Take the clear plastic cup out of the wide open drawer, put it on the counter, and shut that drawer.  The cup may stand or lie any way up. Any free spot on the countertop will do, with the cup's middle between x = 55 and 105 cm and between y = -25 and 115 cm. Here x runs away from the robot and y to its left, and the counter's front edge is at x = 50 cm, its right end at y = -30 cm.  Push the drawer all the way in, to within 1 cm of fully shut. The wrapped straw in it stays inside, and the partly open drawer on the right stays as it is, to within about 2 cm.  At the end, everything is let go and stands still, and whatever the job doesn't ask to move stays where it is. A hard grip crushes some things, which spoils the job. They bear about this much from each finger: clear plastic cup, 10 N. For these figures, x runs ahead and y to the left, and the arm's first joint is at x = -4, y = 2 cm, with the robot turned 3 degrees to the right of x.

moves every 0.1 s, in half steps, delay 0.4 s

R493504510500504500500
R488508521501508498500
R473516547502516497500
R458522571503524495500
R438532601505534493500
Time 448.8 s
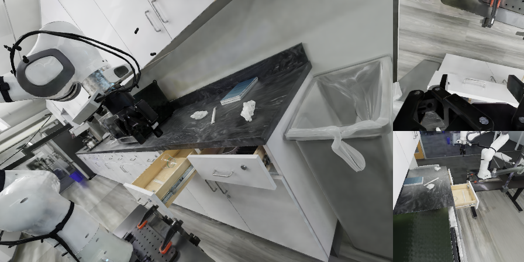C518 R445530373505600501416504553086e334439324

R423540622506542492500
R411546636507548490500
R406550644508552488500
R403550644508556488500
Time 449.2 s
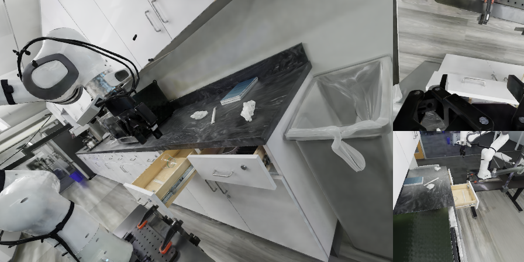C518 R441532381506600501421504561086e334439325

R403552644508558488500
R406554647508558488500
R408556648507558490500
R410558649507558493500
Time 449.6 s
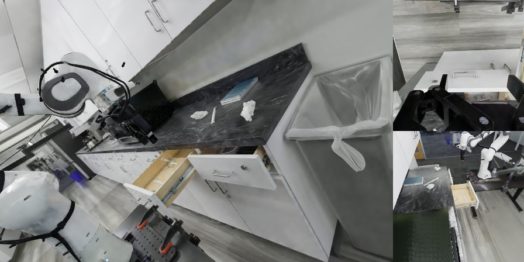C518 R428539402511599501438506578086e333438328

R410558652507556493500
R408556658508556496500
R408558662508558496500
R412558663507558497500
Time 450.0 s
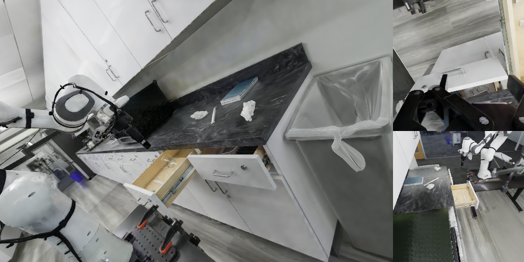C518 R412547426520598500465507594086e336435337

R418558665507558497500
R420560666507558497500
R421560664507556500500
R444546624505542503500
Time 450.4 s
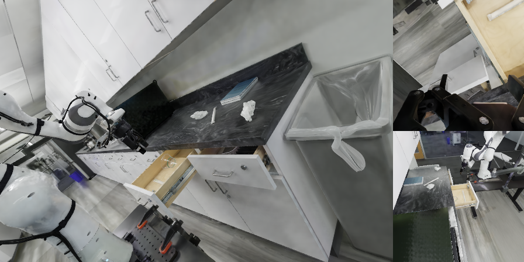C518 R399554445524597499489504599086e343432351

R442546623504542505500
R442550623503544502500
R434556627503546499500
R425566630503546499500
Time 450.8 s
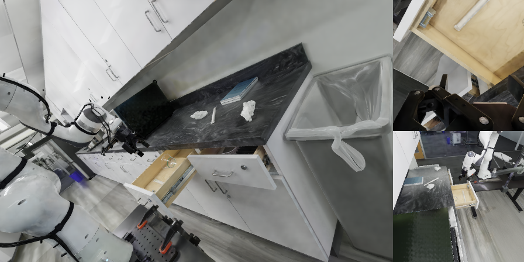C518 R386562467529596496515499599086e361433371

R430572622500542500500
R439576616499540497500
R447574609498536496500
R451570602499534494500
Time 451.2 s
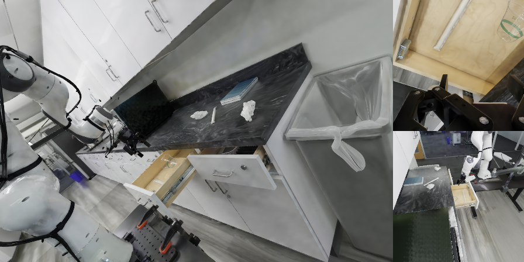C518 R378567482528596495532496595086e376439386

R459560591499528494500
R467550579499526494500
R478536560499520494500e462558562
R487526547499516494500e459542545
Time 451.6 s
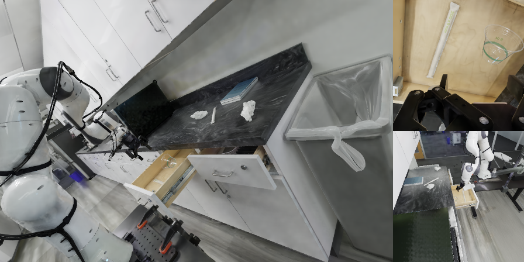C518 R367578498527596490549495587086e380453405

R493514527499510494500
R495504514497508498500
R498500503497506498500
R501498498496506499500
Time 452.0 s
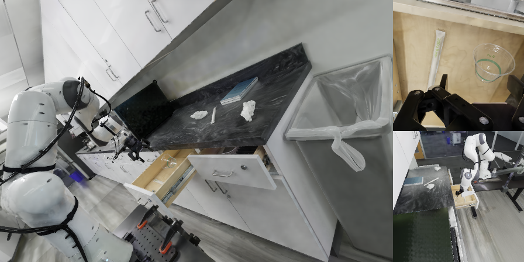C518 R363584507528595489556493582086e378461414

R502500494496506499500
R500502493496506499500
R499502494
hold
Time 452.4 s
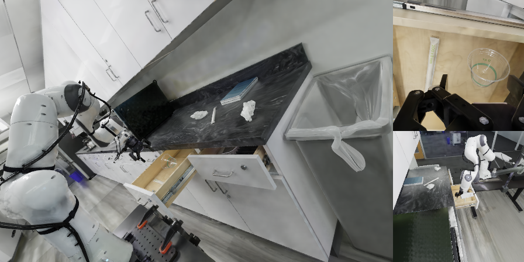C518 R363584509529595489557492582086e376463416

hold
hold
hold
hold
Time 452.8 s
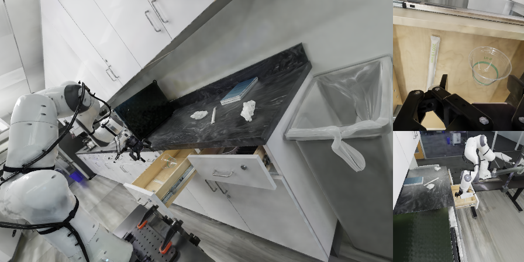C518 R363584508529595487559493581086e375463416

hold
R501508503498500499460
R501516503496500495460
R500534507491502489460
R499548512487502484460
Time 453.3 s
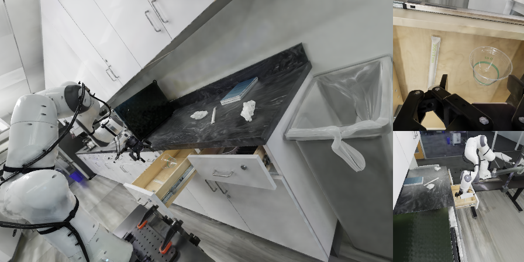C518 R363584508529595486559494581086e375464417

R499560516485502480464e442572552
R501568523484502477473e433586556
R506566519486500481482
R508560513487500484491
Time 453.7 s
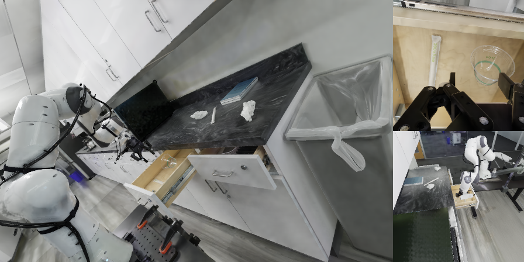C518 R363588507533592481560495580052e371468420

R517554504491502489500
R526548498494502491500
R529540496496500495500e483524510
R532532493e482510505
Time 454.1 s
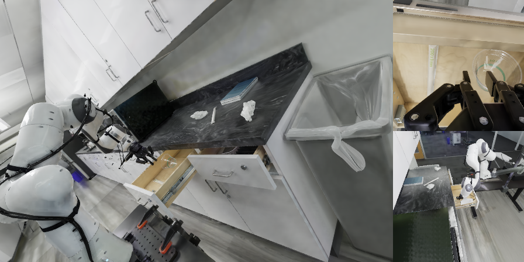C518 R363597508542587474560495580029e365477426

R525524493
R520520492
R516518491
R515516489501494503500
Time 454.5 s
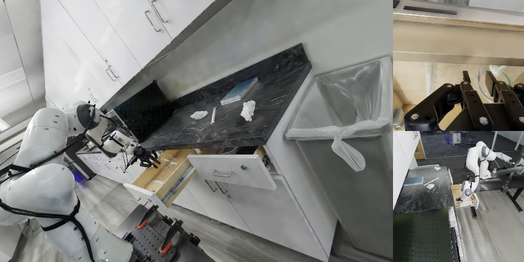C518 R367603506545584470562495579029e362482428

R510512490499494504500e493488495
R505510493499494504500e493488495
R502506494499494504500
R501502496501494503500
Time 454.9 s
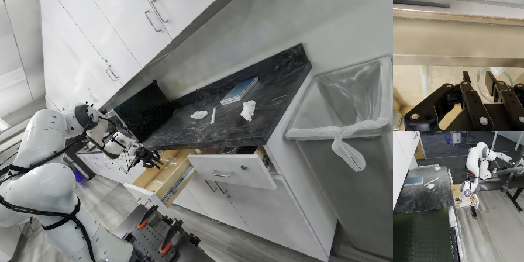C518 R369605506546584470562494578029e361482428

R501502496499494504500
R502500497499494504500
R503500495499494504500
R502498494
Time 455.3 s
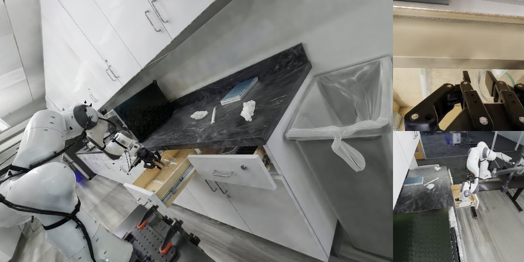C518 R369606505546584470562494578029e360482428

R502496494
R501496496
hold
hold
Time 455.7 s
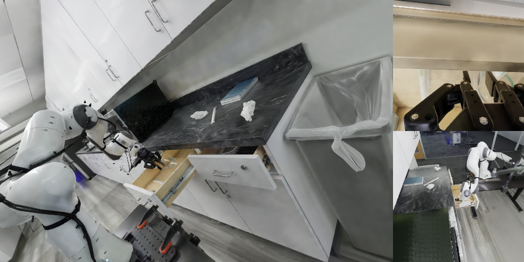C518 R370606505545584471560495580029e360482428

hold
hold
hold
hold
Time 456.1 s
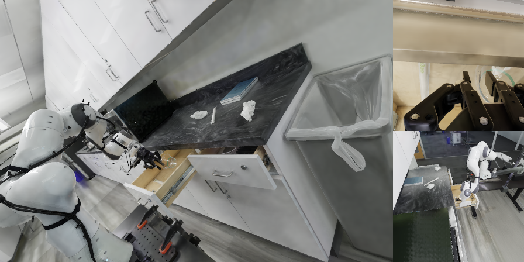C518 R370606505545585471559495580029e360480427

R496502502
R496502502
R494502498
R492502497
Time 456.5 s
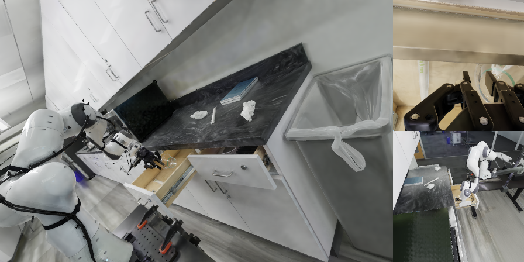C518 R370606505545585471560495580029e360480427

R488502489
R488502482500496500500
R488500472499488502500e481468485
R488496465498482503500e480456479
R492490455495474504500
R494486449493468503500
R497486444493464503500
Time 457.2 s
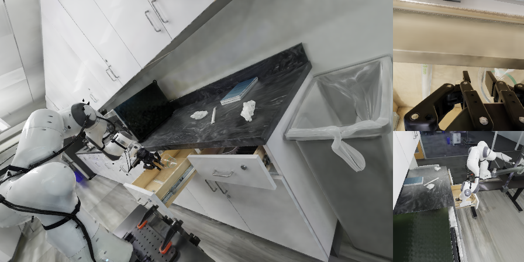C518 R368607503544585472558497581029e360479427

R502484441493460503500
R506484441493458500500
R512484440493458500500
R514484444494458498500
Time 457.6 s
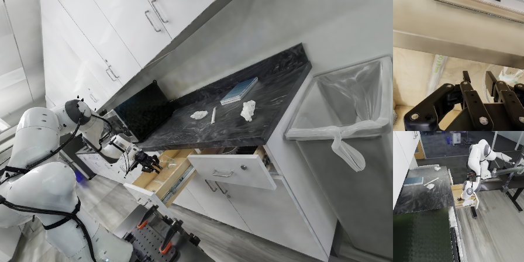C518 R365608497543587475545503589029e359473424

R515486447494460498500e493448464
R516486453497464498500
R517486458499466497500
R518484464501470496500
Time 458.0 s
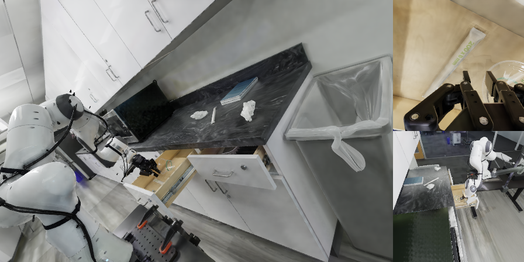C518 R365608488546587480528508596029e359466420

R517484468501472496500
R517484475502476494500
R517484482503478495500
R514486490503482495500
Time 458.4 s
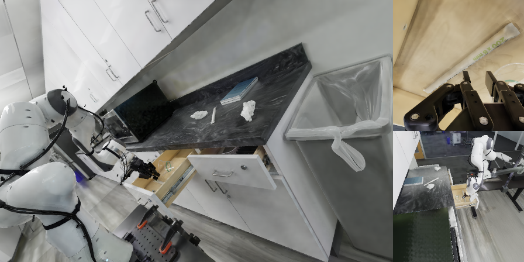C518 R366608482547587484515510598029e359462417

R512486496503486495500
R511486502503488495500
R510488507503492495500
R510488510503492495500
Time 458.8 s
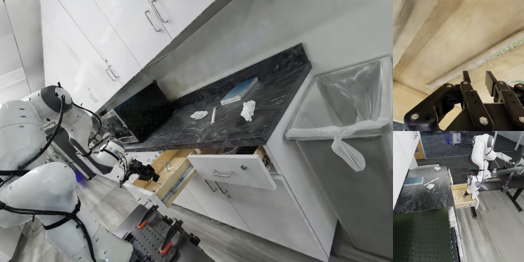C518 R367607477548587489505510599029e359458414

R511490512503494495500
R511490512503494495500
R508492510503496495500
R503494507
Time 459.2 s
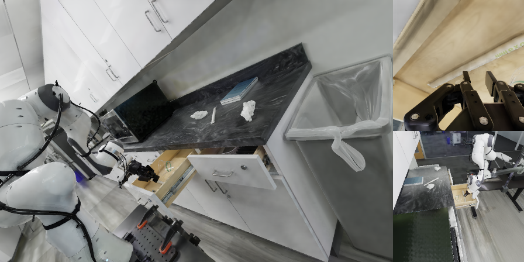C518 R367607476548587489504510599029e359457413

R501496503
hold
hold
hold
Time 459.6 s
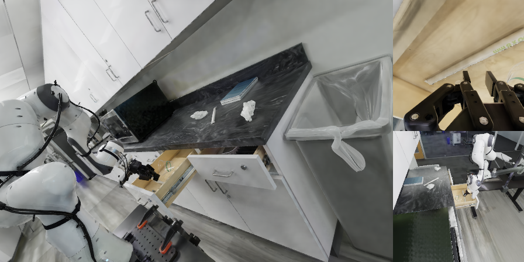C518 R368606478550586492501509600029e359457412

hold
hold
hold
hold
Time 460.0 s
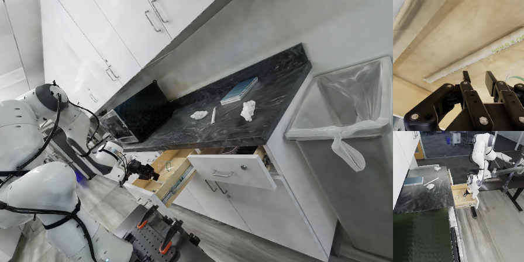C518 R368606478551586492501509600029e358457412

R500492500502502501500
R501484498503502502500
R505464496507504507500
R509446494512504511500
R519428496522510518500
R528416498530514523500
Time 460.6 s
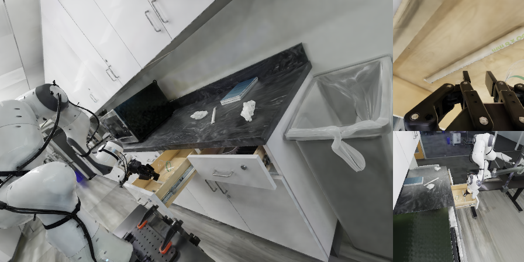C518 R368605478551586493502507600029e359455411

R538416504538518529540
R545420512545520533540
R550436520550522537540
R551450528554524537540
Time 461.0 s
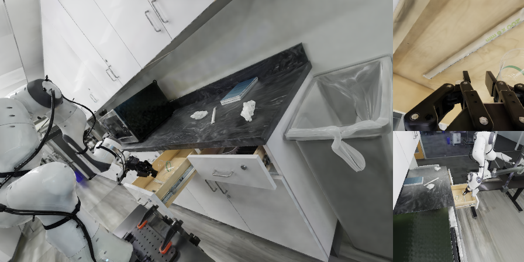C518 R369597480545589499504498600029e361450405

R547470530550524537537
R539486532545522533529
R528496529533518525520
R520502528524514519512e448520537
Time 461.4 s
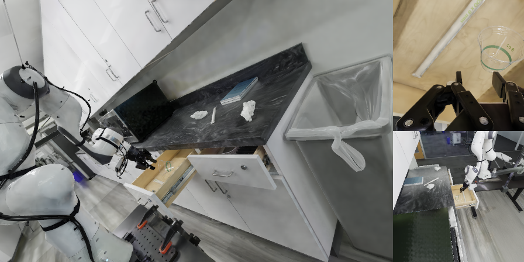C518 R376587484530593519517475595057e366443396

R506508523512508511500
R495512521507504505500
R496512517
R504510515
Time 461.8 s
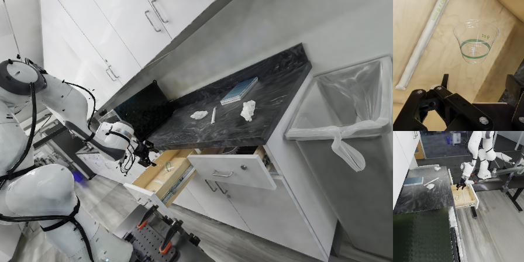C518 R383584487518591536530460586086e367442394

R510508514
R511508515
R509506516
R504506515
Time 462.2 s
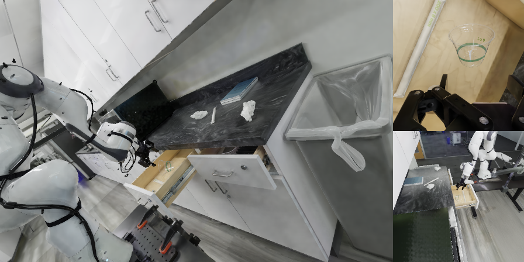C518 R381584487516591538532458585086e363443396

R502504511
R500502507
hold
hold
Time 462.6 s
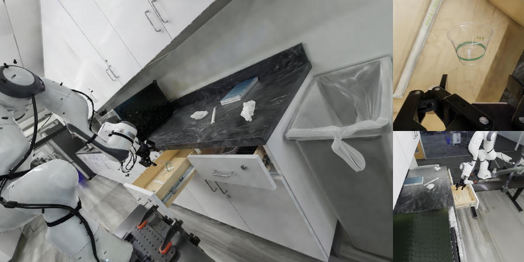C518 R382585488517591538533458584086e362443397

hold
R499498497
R499498497
R498498496
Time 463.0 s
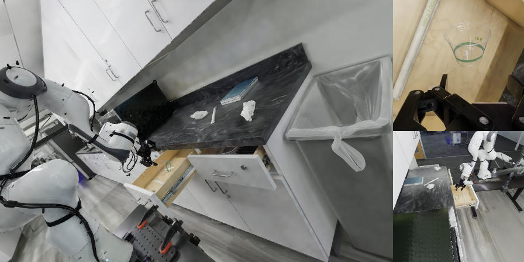C518 R382586490517591539533458584086e362444398

R498498496
R499498497
R499498497
R499498497
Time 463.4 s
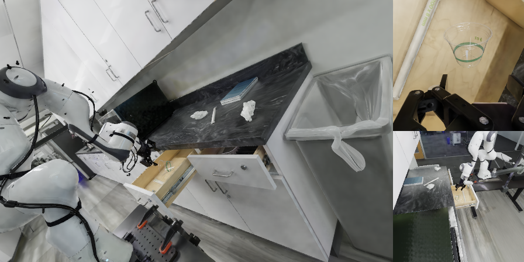C518 R382585490517591539532458585086e362444398

R499498497
R499498497
R499498497
R498498496
R499498497
R501506498
R501514503501500498500
R503532509502496497500e444534542
R505550518502494497500
R505568525502492494500
R509576533502492494500
R513574541503492492500e445580576
R515570545503492492500e466574567
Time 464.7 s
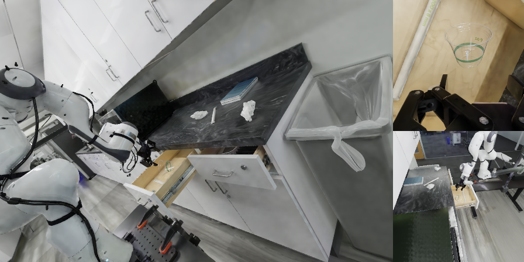C518 R382588489516590540532457585086e357448402

R514564543500494493500
R510560538501494496500
R512554540
R514550539
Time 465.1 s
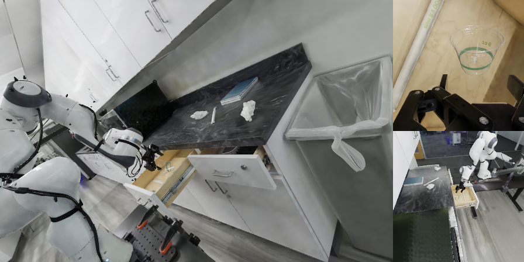C518 R383596492516590541530456585086e350454409

R511548537
R508544535e513542533
R506538531e513534526
R502530526
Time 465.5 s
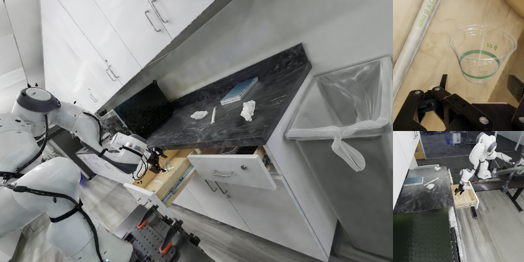C518 R384604495517590540528456585086e349461415

R502522518
R503514517
R501512516
R500512514
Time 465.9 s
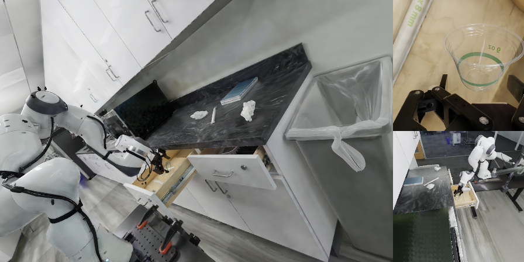C518 R385608497517590541528456585086e350465418

R500512514
R499510512
R502508508
R502504504
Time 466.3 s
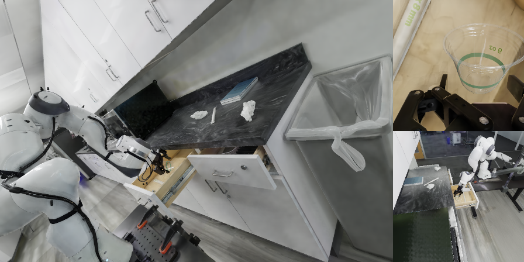C518 R385608498517590541528456585086e350466419

R500502500
hold
hold
hold
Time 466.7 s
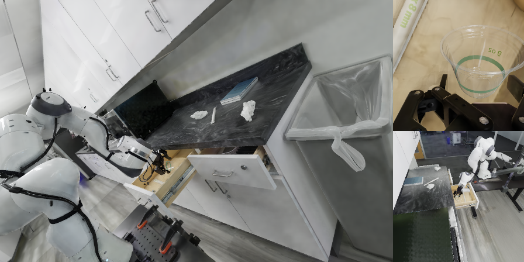C518 R385610499517589541527456585086e350467420

hold
hold
hold
hold
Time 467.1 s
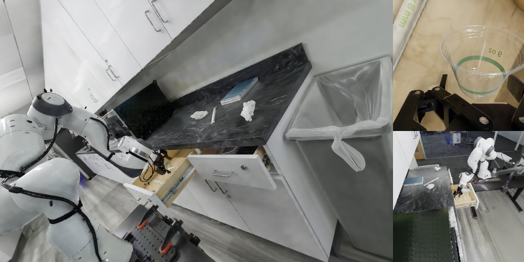C518 R385610499517590541527456585086e351467420

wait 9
R497496501499500502493
R497496501499498502493
R494498501497498505495
R493500500494496508500
R493502503493496510500
R497500505493496510500
R498500511492496509500
R496502509492496509500
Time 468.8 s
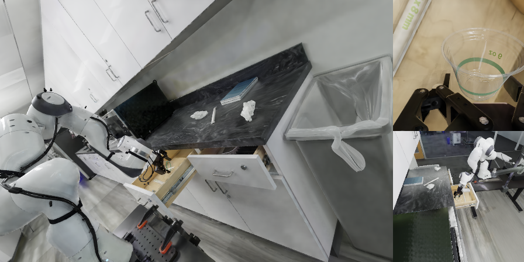C518 R383610499513590541526457587079e355466419

R495502511492496509500
R498502511493496507500
R496504509493494507500
R497508508492494509500
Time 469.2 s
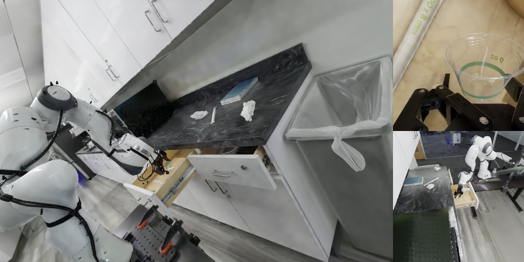C518 R381610499508592538526461588079e363464418

R495510507492494509500
R495510507492496509500e578512486
R497510505492496512500
R492514504491496513500
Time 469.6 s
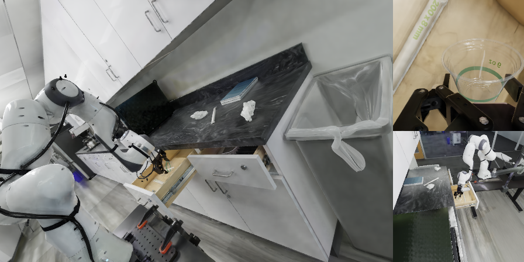C518 R379609499502593535525465590079e375462415

R491516503493496517500
R491520503494498520500
R489524502492500522500
R486526503492500522500
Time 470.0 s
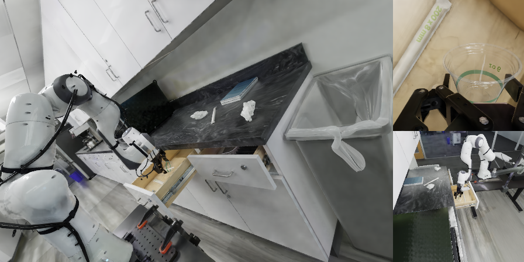C518 R378608499496595532523469592079e386462412

R485526504491500523500
R484524506493500524500
R484522506493502524500
R484522506492502526500
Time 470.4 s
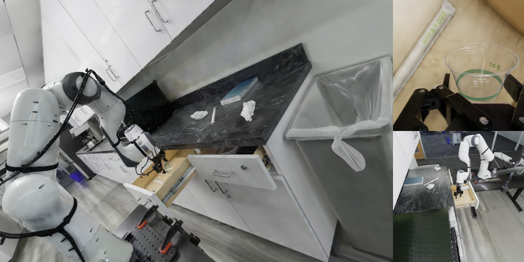C518 R377608498489595530522473594079e397464408

R482522505492502526500
R481522506491502528500
R478522504491502530500
R475522505491502535500
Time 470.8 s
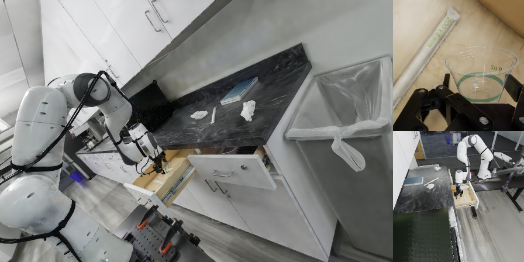C518 R375609497480594527522477595079e407468404

R473520503491502538500
R471520504490502542500
R469518506490502542500
R468518507490504542500e559592475
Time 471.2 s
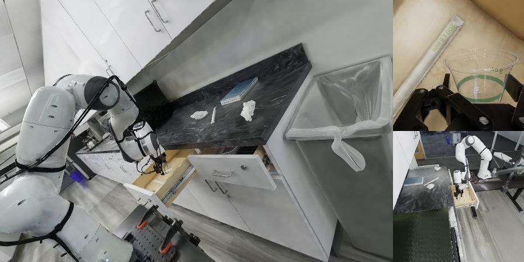C518 R373609496468592523522483596079e416475399

R469516510492504536500e542578485
R468514512494504530500
R472512512495504521500
R477510513496504517500
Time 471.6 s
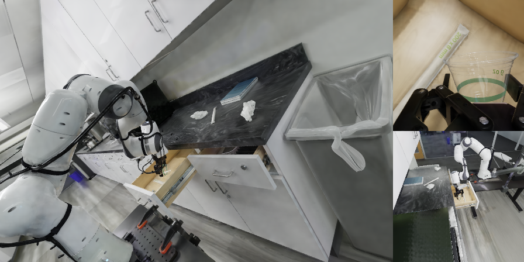C518 R370610495455587519522490597080e424483395

R483510510494506513500
R490508508495506511500
R494508508494506508500
R495508507494506508500
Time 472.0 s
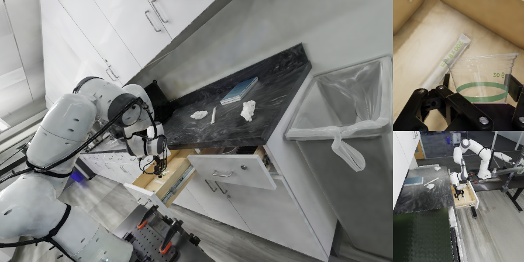C518 R367611495449584519522492597080e427488394

R495508507494506508500
R497508508495504507500
R495508507498502506500
R497506505
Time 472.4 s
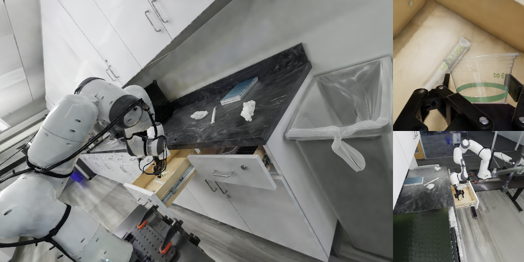C518 R366611496447583518523493597080e427489394

R498504503
hold
hold
hold
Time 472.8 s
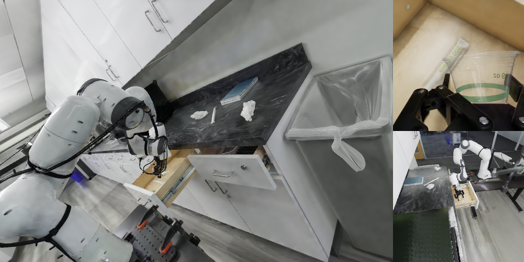C518 R366612496445582518525495597080e428491394

R502498497
R502498497
R502498497
R502498497
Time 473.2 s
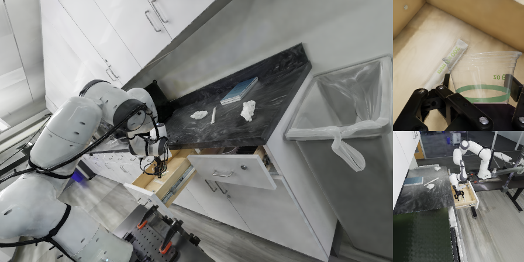C518 R366612497445581518525495597080e428492394

R502498497
R502498497
R502498497
R502498497
R502498497
R502498497
R501500496
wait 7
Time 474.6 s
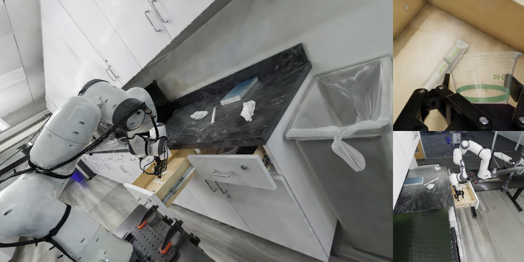C518 R366612497445582518524495597080e428491394

R499500502
R495500504
R487492505
R480486508501502503500
R473472511501502506500
R469460513503502509500
R471448514504502512500
R475438512503502514500
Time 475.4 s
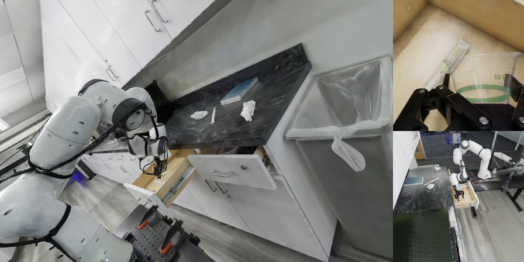C518 R364611496444581518524495597080e428491394

R482420512501506513500
R490404515500508510500
R496386517500512507500
R500374517497514505500e487424469
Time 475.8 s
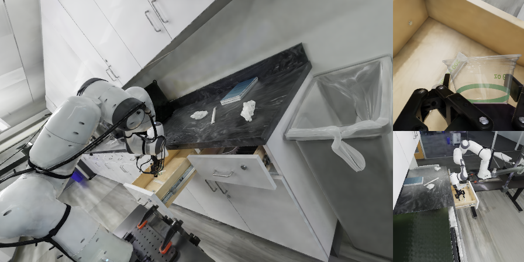C518 R360604498441578519525495597080e428490392

R503368517495516504500e481414468
R506366516494516501500
R509368516494516501500
R510372517494518501500
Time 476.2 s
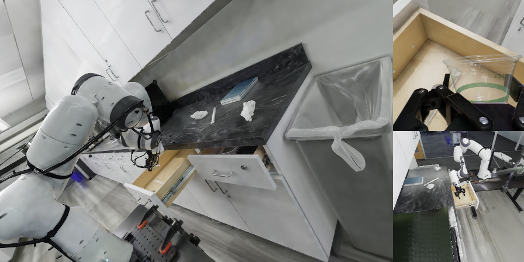C518 R359588501437574523530495595080e428484388

R513396514494516501500
R514418512494514501500e477446477
R512448508496510499500e483464486
R510470507498506499500
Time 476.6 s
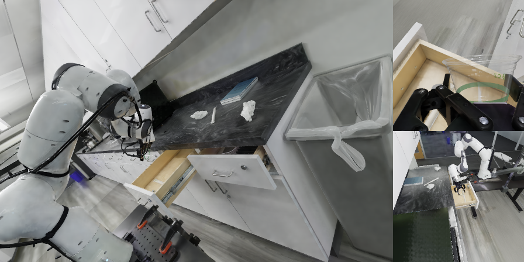C518 R359571504438574526535496594080e426475384

R510482507
R509486508
R510486510
R510484510
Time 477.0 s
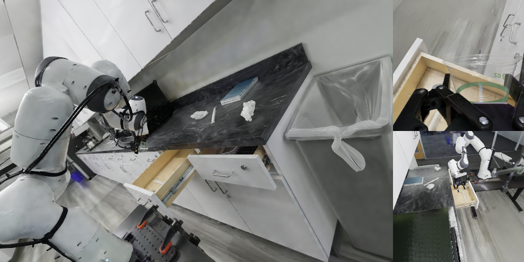C518 R359563504439574527538498592080e424469381

R510484510
R508488510
R504492508
R501498506
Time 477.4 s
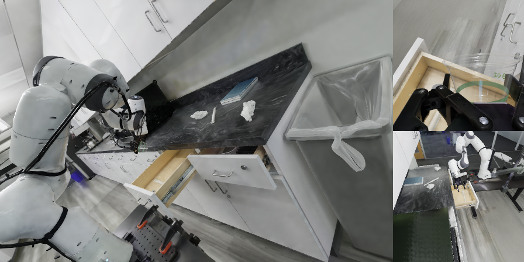C518 R359562504439574528539498592080e424468381

hold
hold
hold
R509502508498502499500
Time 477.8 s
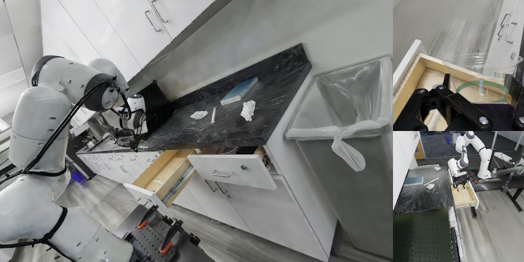C518 R360561505439574529540498591080e424468380

R517502514
R537502531498504499500
R555504543498506499500
R581508563498510499500
R598510577497512501500
R608512586497514501500
R611514593496514502500e494538559
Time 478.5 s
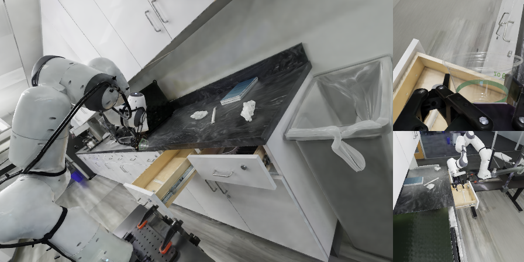C518 R365560507440575529542498591080e424469381

R610518595498512503500e489542565
R608520596498512503500
R602528592498508499500
R595538585497506498500
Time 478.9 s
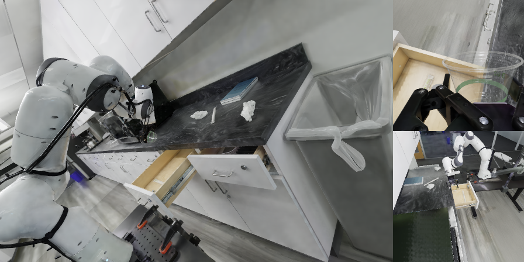C518 R381559517444577532549498587080e423470385

R579552572495504494500
R569564562491502492500
R548574547491500489500
R534580538489498488500
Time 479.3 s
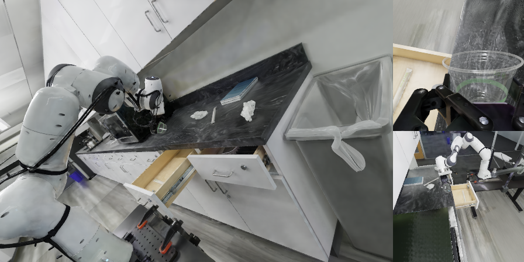C518 R399558531449578535555499583080e421474393

R518582527489498488500
R509584518489498488500
R504580512490498490500
R500576507491500492500
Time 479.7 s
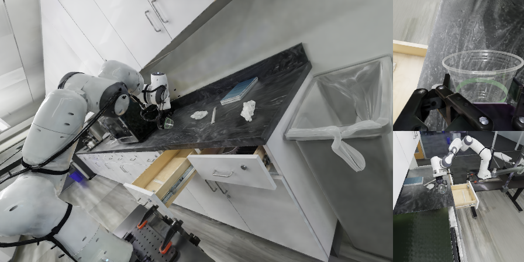C518 R406561537452581533556499583080e418478400

R501570503492500494500
R503566499492500494500
R504560498493500495507e491522520
R505558496493500495507
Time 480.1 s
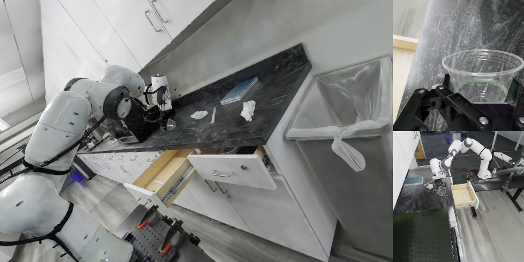C518 R405566540456585530556499583080e415481405

R505554493495500497505
R503550492
R503546492
R503546492
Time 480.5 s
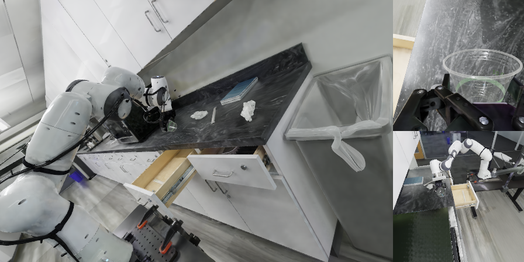C518 R405567541458586529556499583087e414482407

R502540494
R498530499
R498516503
R498506506
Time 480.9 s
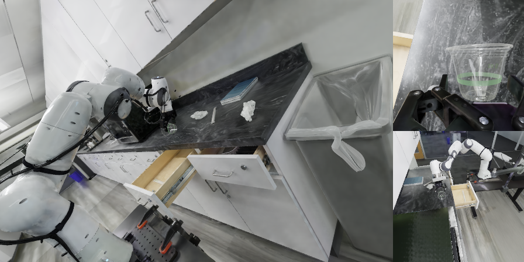C518 R406570540459587528556499583086e413483407

R501498506
R502496504
R501496503
hold
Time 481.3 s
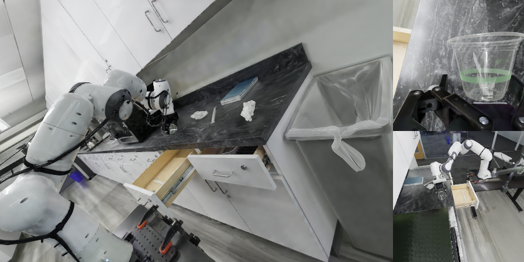C518 R406574540458587527556501583086e413484408

hold
hold
hold
hold
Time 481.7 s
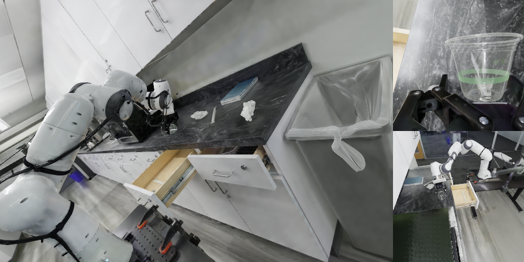C518 R406574540459587528556500583086e413484408

R506492495
R511486491
R525470481
R538454470
R551434455
R557422442
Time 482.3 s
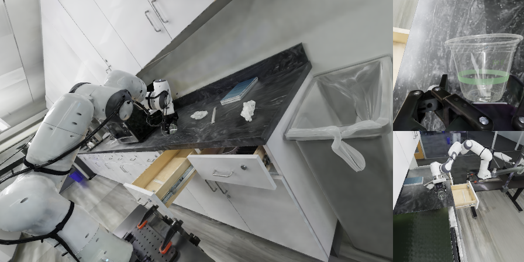C518 R406573541459587528556500583086e414484408

R539422425494492498500
R518428413493488495500
R471448395493478485500
R433464379492472480500
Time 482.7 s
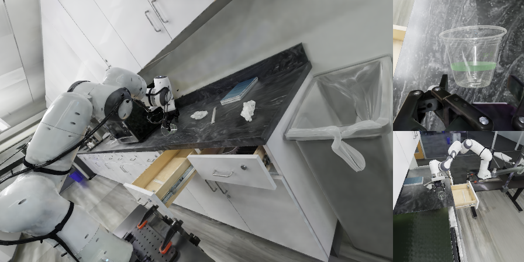C518 R415566538460586530556497582086e415480404

R395488360490464469500e444358423
R379506348490460462500e421350424
R371522338492460455460
R369532330493460454460
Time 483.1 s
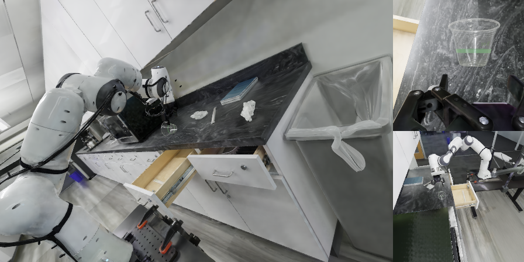C518 R414558531461588527550495587086e415472398

R376538327493462454460
R383542325494462452460
R387544330494462452460e352390437
R390542335495460451460e338402439
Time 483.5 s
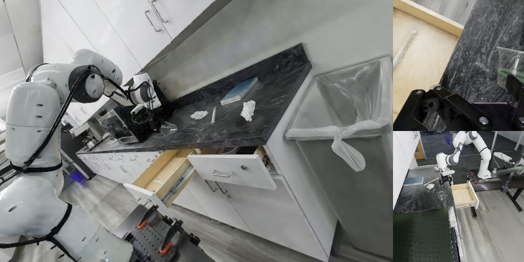C518 R390559514471594518527490596070e405455390

R394540340496460449460
R394534347499460448461
R395532353499462448470
R397532356502464448479
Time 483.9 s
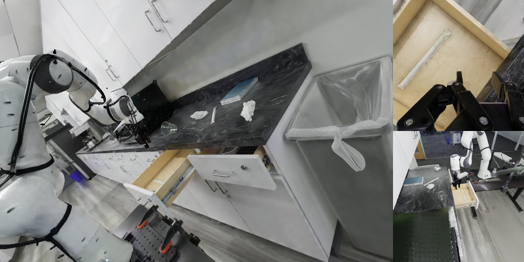C518 R371565496483598512507489599038e392444385

R403534363502466448488
R405536369502466451500
R426548393503470456500
R441558413504474462500
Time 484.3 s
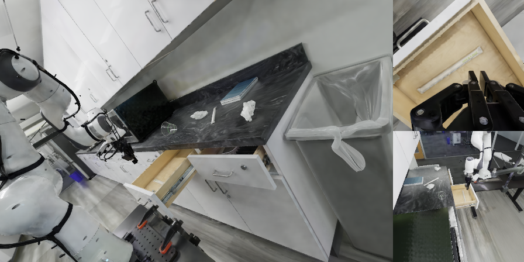C518 R347571474501600509480492598001e372436379

R468578444502482472500e534528570
R482594466500488483500
R494602481497492491500
R498604492495496494500
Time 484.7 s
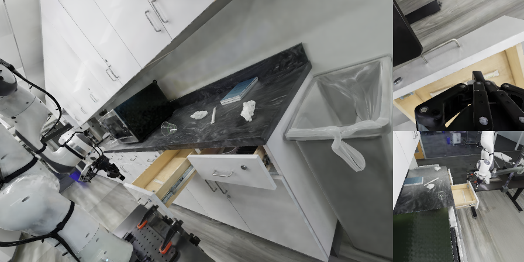C518 R333578459521597513461496592000e363435379

R498584499495498497500
R495564504
R495538507
R498520506
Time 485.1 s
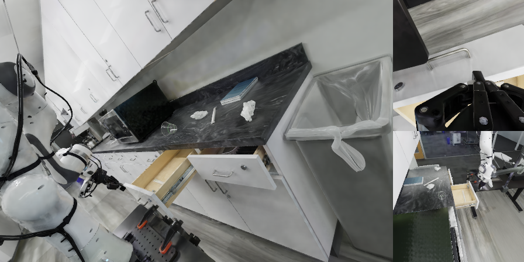C518 R332591455526595514456499590000e367439389

R499508504
R502502504503500495500
R503500502503500495500
R504500501503502495500
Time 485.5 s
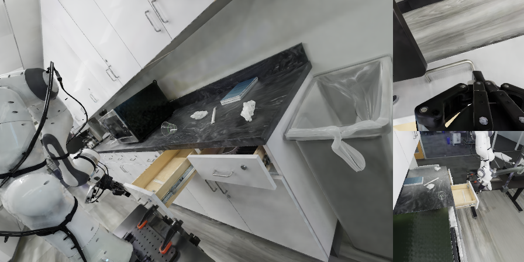C518 R332597455525596512455501589000e371444397

hold
hold
R505500503
R509500508
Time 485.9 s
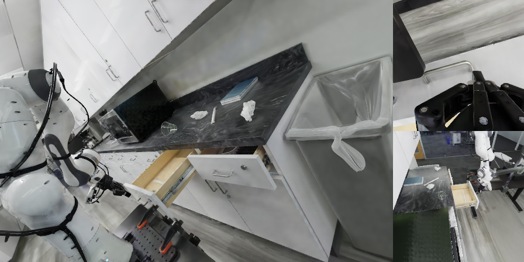C518 R332597455526596513455500589000e371445398

R516502519
R523502526
R536504537501496498500
R544504545499494497500
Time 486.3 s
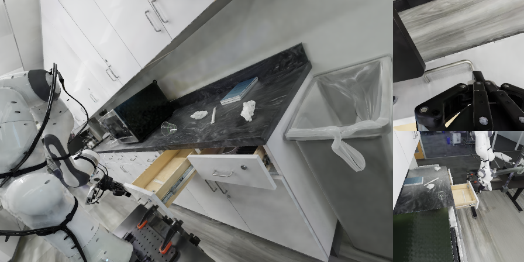C518 R332597455528595514456500590000e371445398

R560504561502488494500
R576502579505484489500
R592500595509480484500
R601498604511478481500
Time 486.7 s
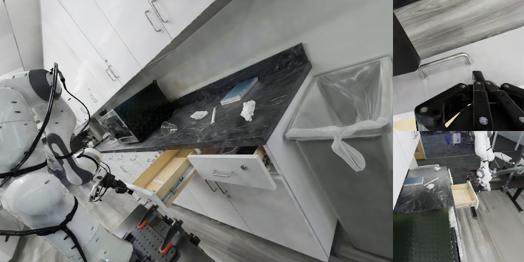C518 R336598459529595515456499590000e372446399

R603498607511476481500
R602498609512476479500
R602496609512476479500e517524524
R600496608512476479500e516526526
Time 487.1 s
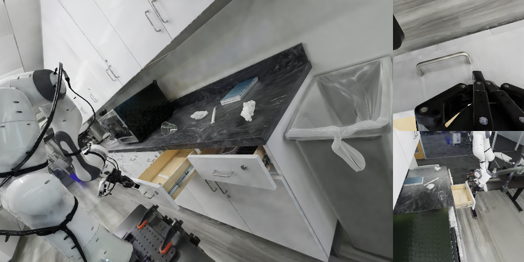C518 R348598472534591523449498586000e375448401

R599494610510474478500
R598494609512474479500
R593496605511476481500
R589498600510478482500
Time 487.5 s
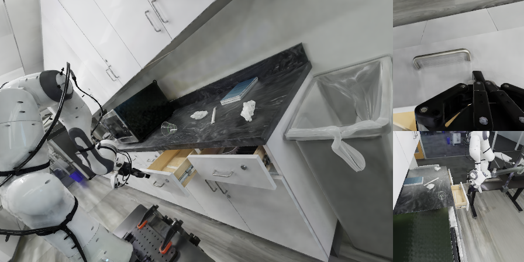C518 R362598486540586533440497580000e378451405

R577498589506482487500
R566500580502484489500
R554500566500488493500
R545500558499492497500
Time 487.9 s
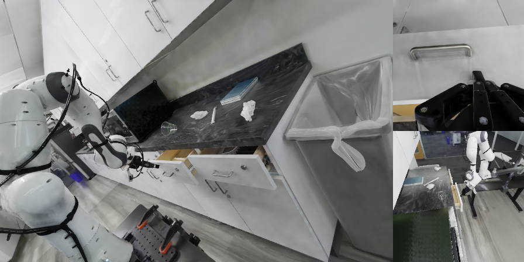C518 R374598498544579542432498574000e380455408

R546500553498494499500
R546498553
R543498547
R534498538
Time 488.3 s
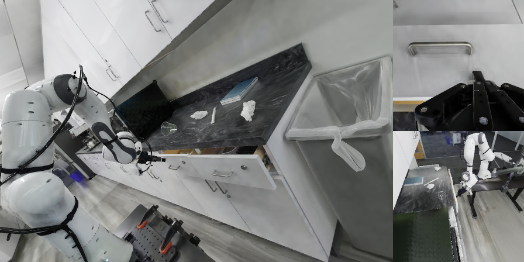C518 R381598506545576546429500571000e382458410

R523500523498494503500
R510504510497494505500
R501508498494494505500
R501508496495494504500
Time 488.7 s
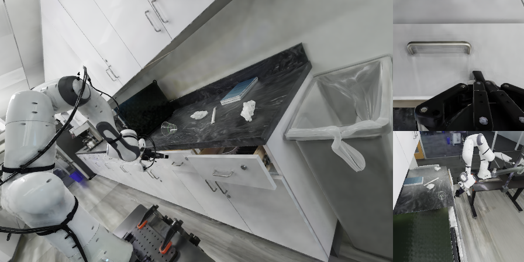C518 R387597513547575547429500571000e384461412

R501508496495494504500
R501508496495496504500
R501506496
hold
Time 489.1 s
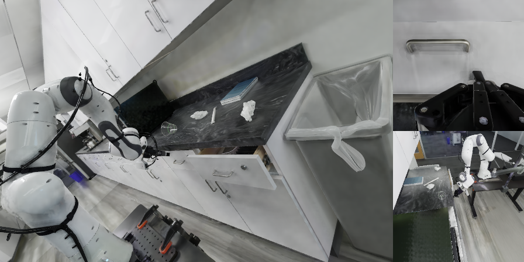C518 R387597514546575547429500570000e384461412

hold
hold
R497498501
hold
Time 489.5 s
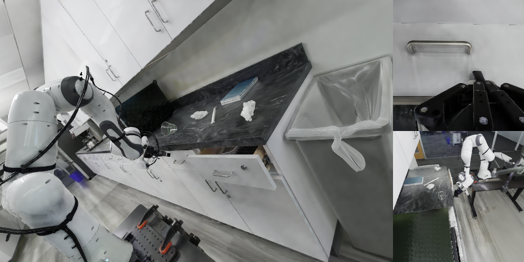C518 R388598514544577547427500569000e385462412

hold
hold
hold
R496498492500502500540
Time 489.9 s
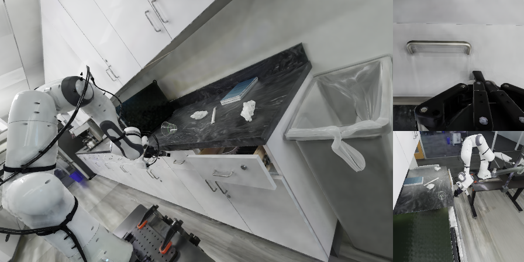C518 R387597514544577547427500568000e386462412

R491494489500502500540
R480482476500500500540
R472470464500500500540
R461450444499502497540
R456428431501502496540
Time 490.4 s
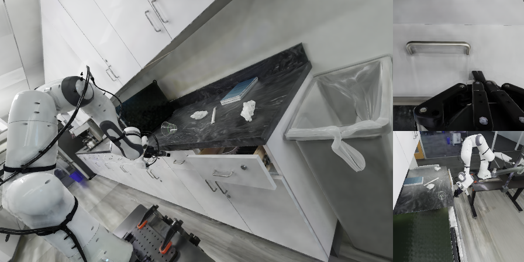C518 R387597514544577547427500569011e385461412

R456416426502502494540
R463412426502502494540
R477426435502504494533
R489440446502504494525
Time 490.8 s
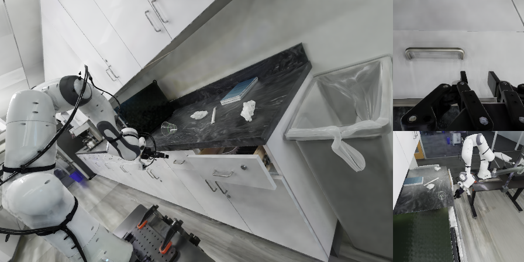C518 R381595511542578546427499568045e384458409

R500458458502502494516
R506472470502502494508
R509480477
R510484482
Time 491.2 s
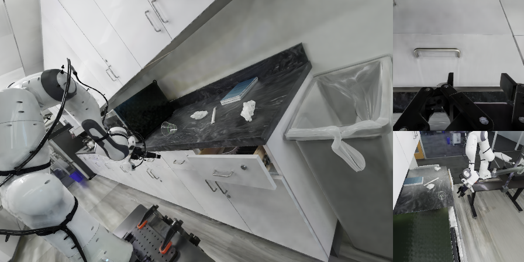C518 R374585504542578546427499568082e379450403

R507486486
R509486487
R508486488
R506488492
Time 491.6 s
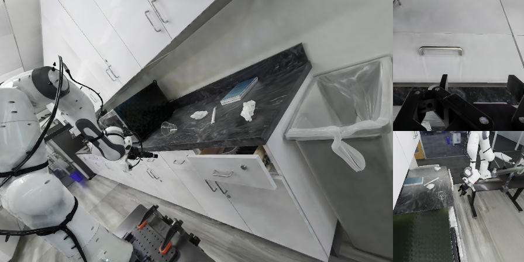C518 R374584502543578546427500568086e377448401

R503492495
R501496498
hold
R499504502
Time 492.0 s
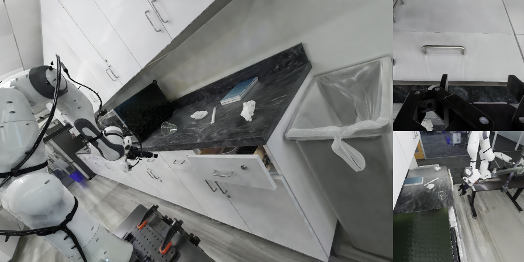C518 R374583501544577546427501568086e377447400

R498504503
R498504503
R498504503
R498504503
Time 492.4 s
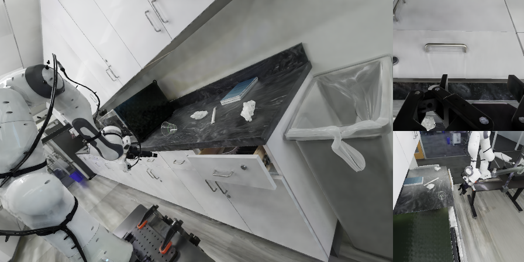C518 R375582500544577546428500569086e376446399

R498504503
R498504503
R498504503
R498504503
R498504503
R499504504
R501502503
R501500506
R501500506
R499500504
hold
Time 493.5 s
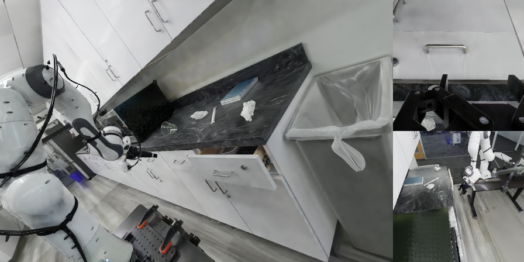C518 R374583500544577546428500569086e376446399

hold
hold
hold
hold
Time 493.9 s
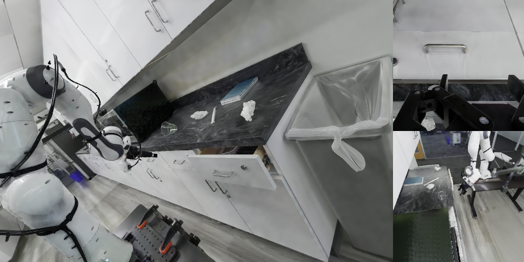C518 R374583500544577546428500569086e376447399

hold
hold
hold
hold
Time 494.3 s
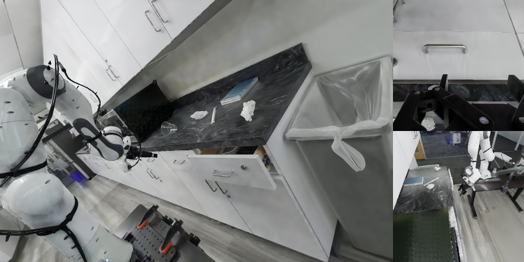C518 R374583500544577546428500569086e376447399

hold
hold
hold
hold
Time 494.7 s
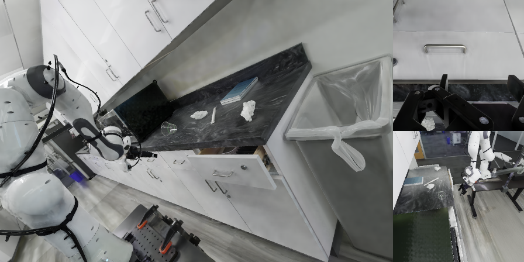C518 R374583500544577546428500569086e376447399

hold
hold
hold
hold
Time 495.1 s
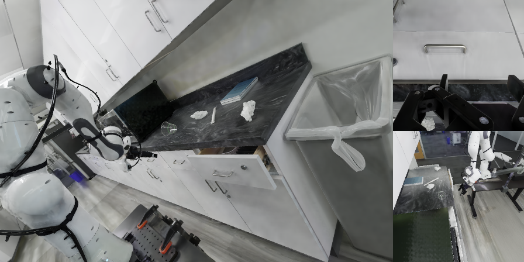C518 R374583500544577546428500569086e376447399

done
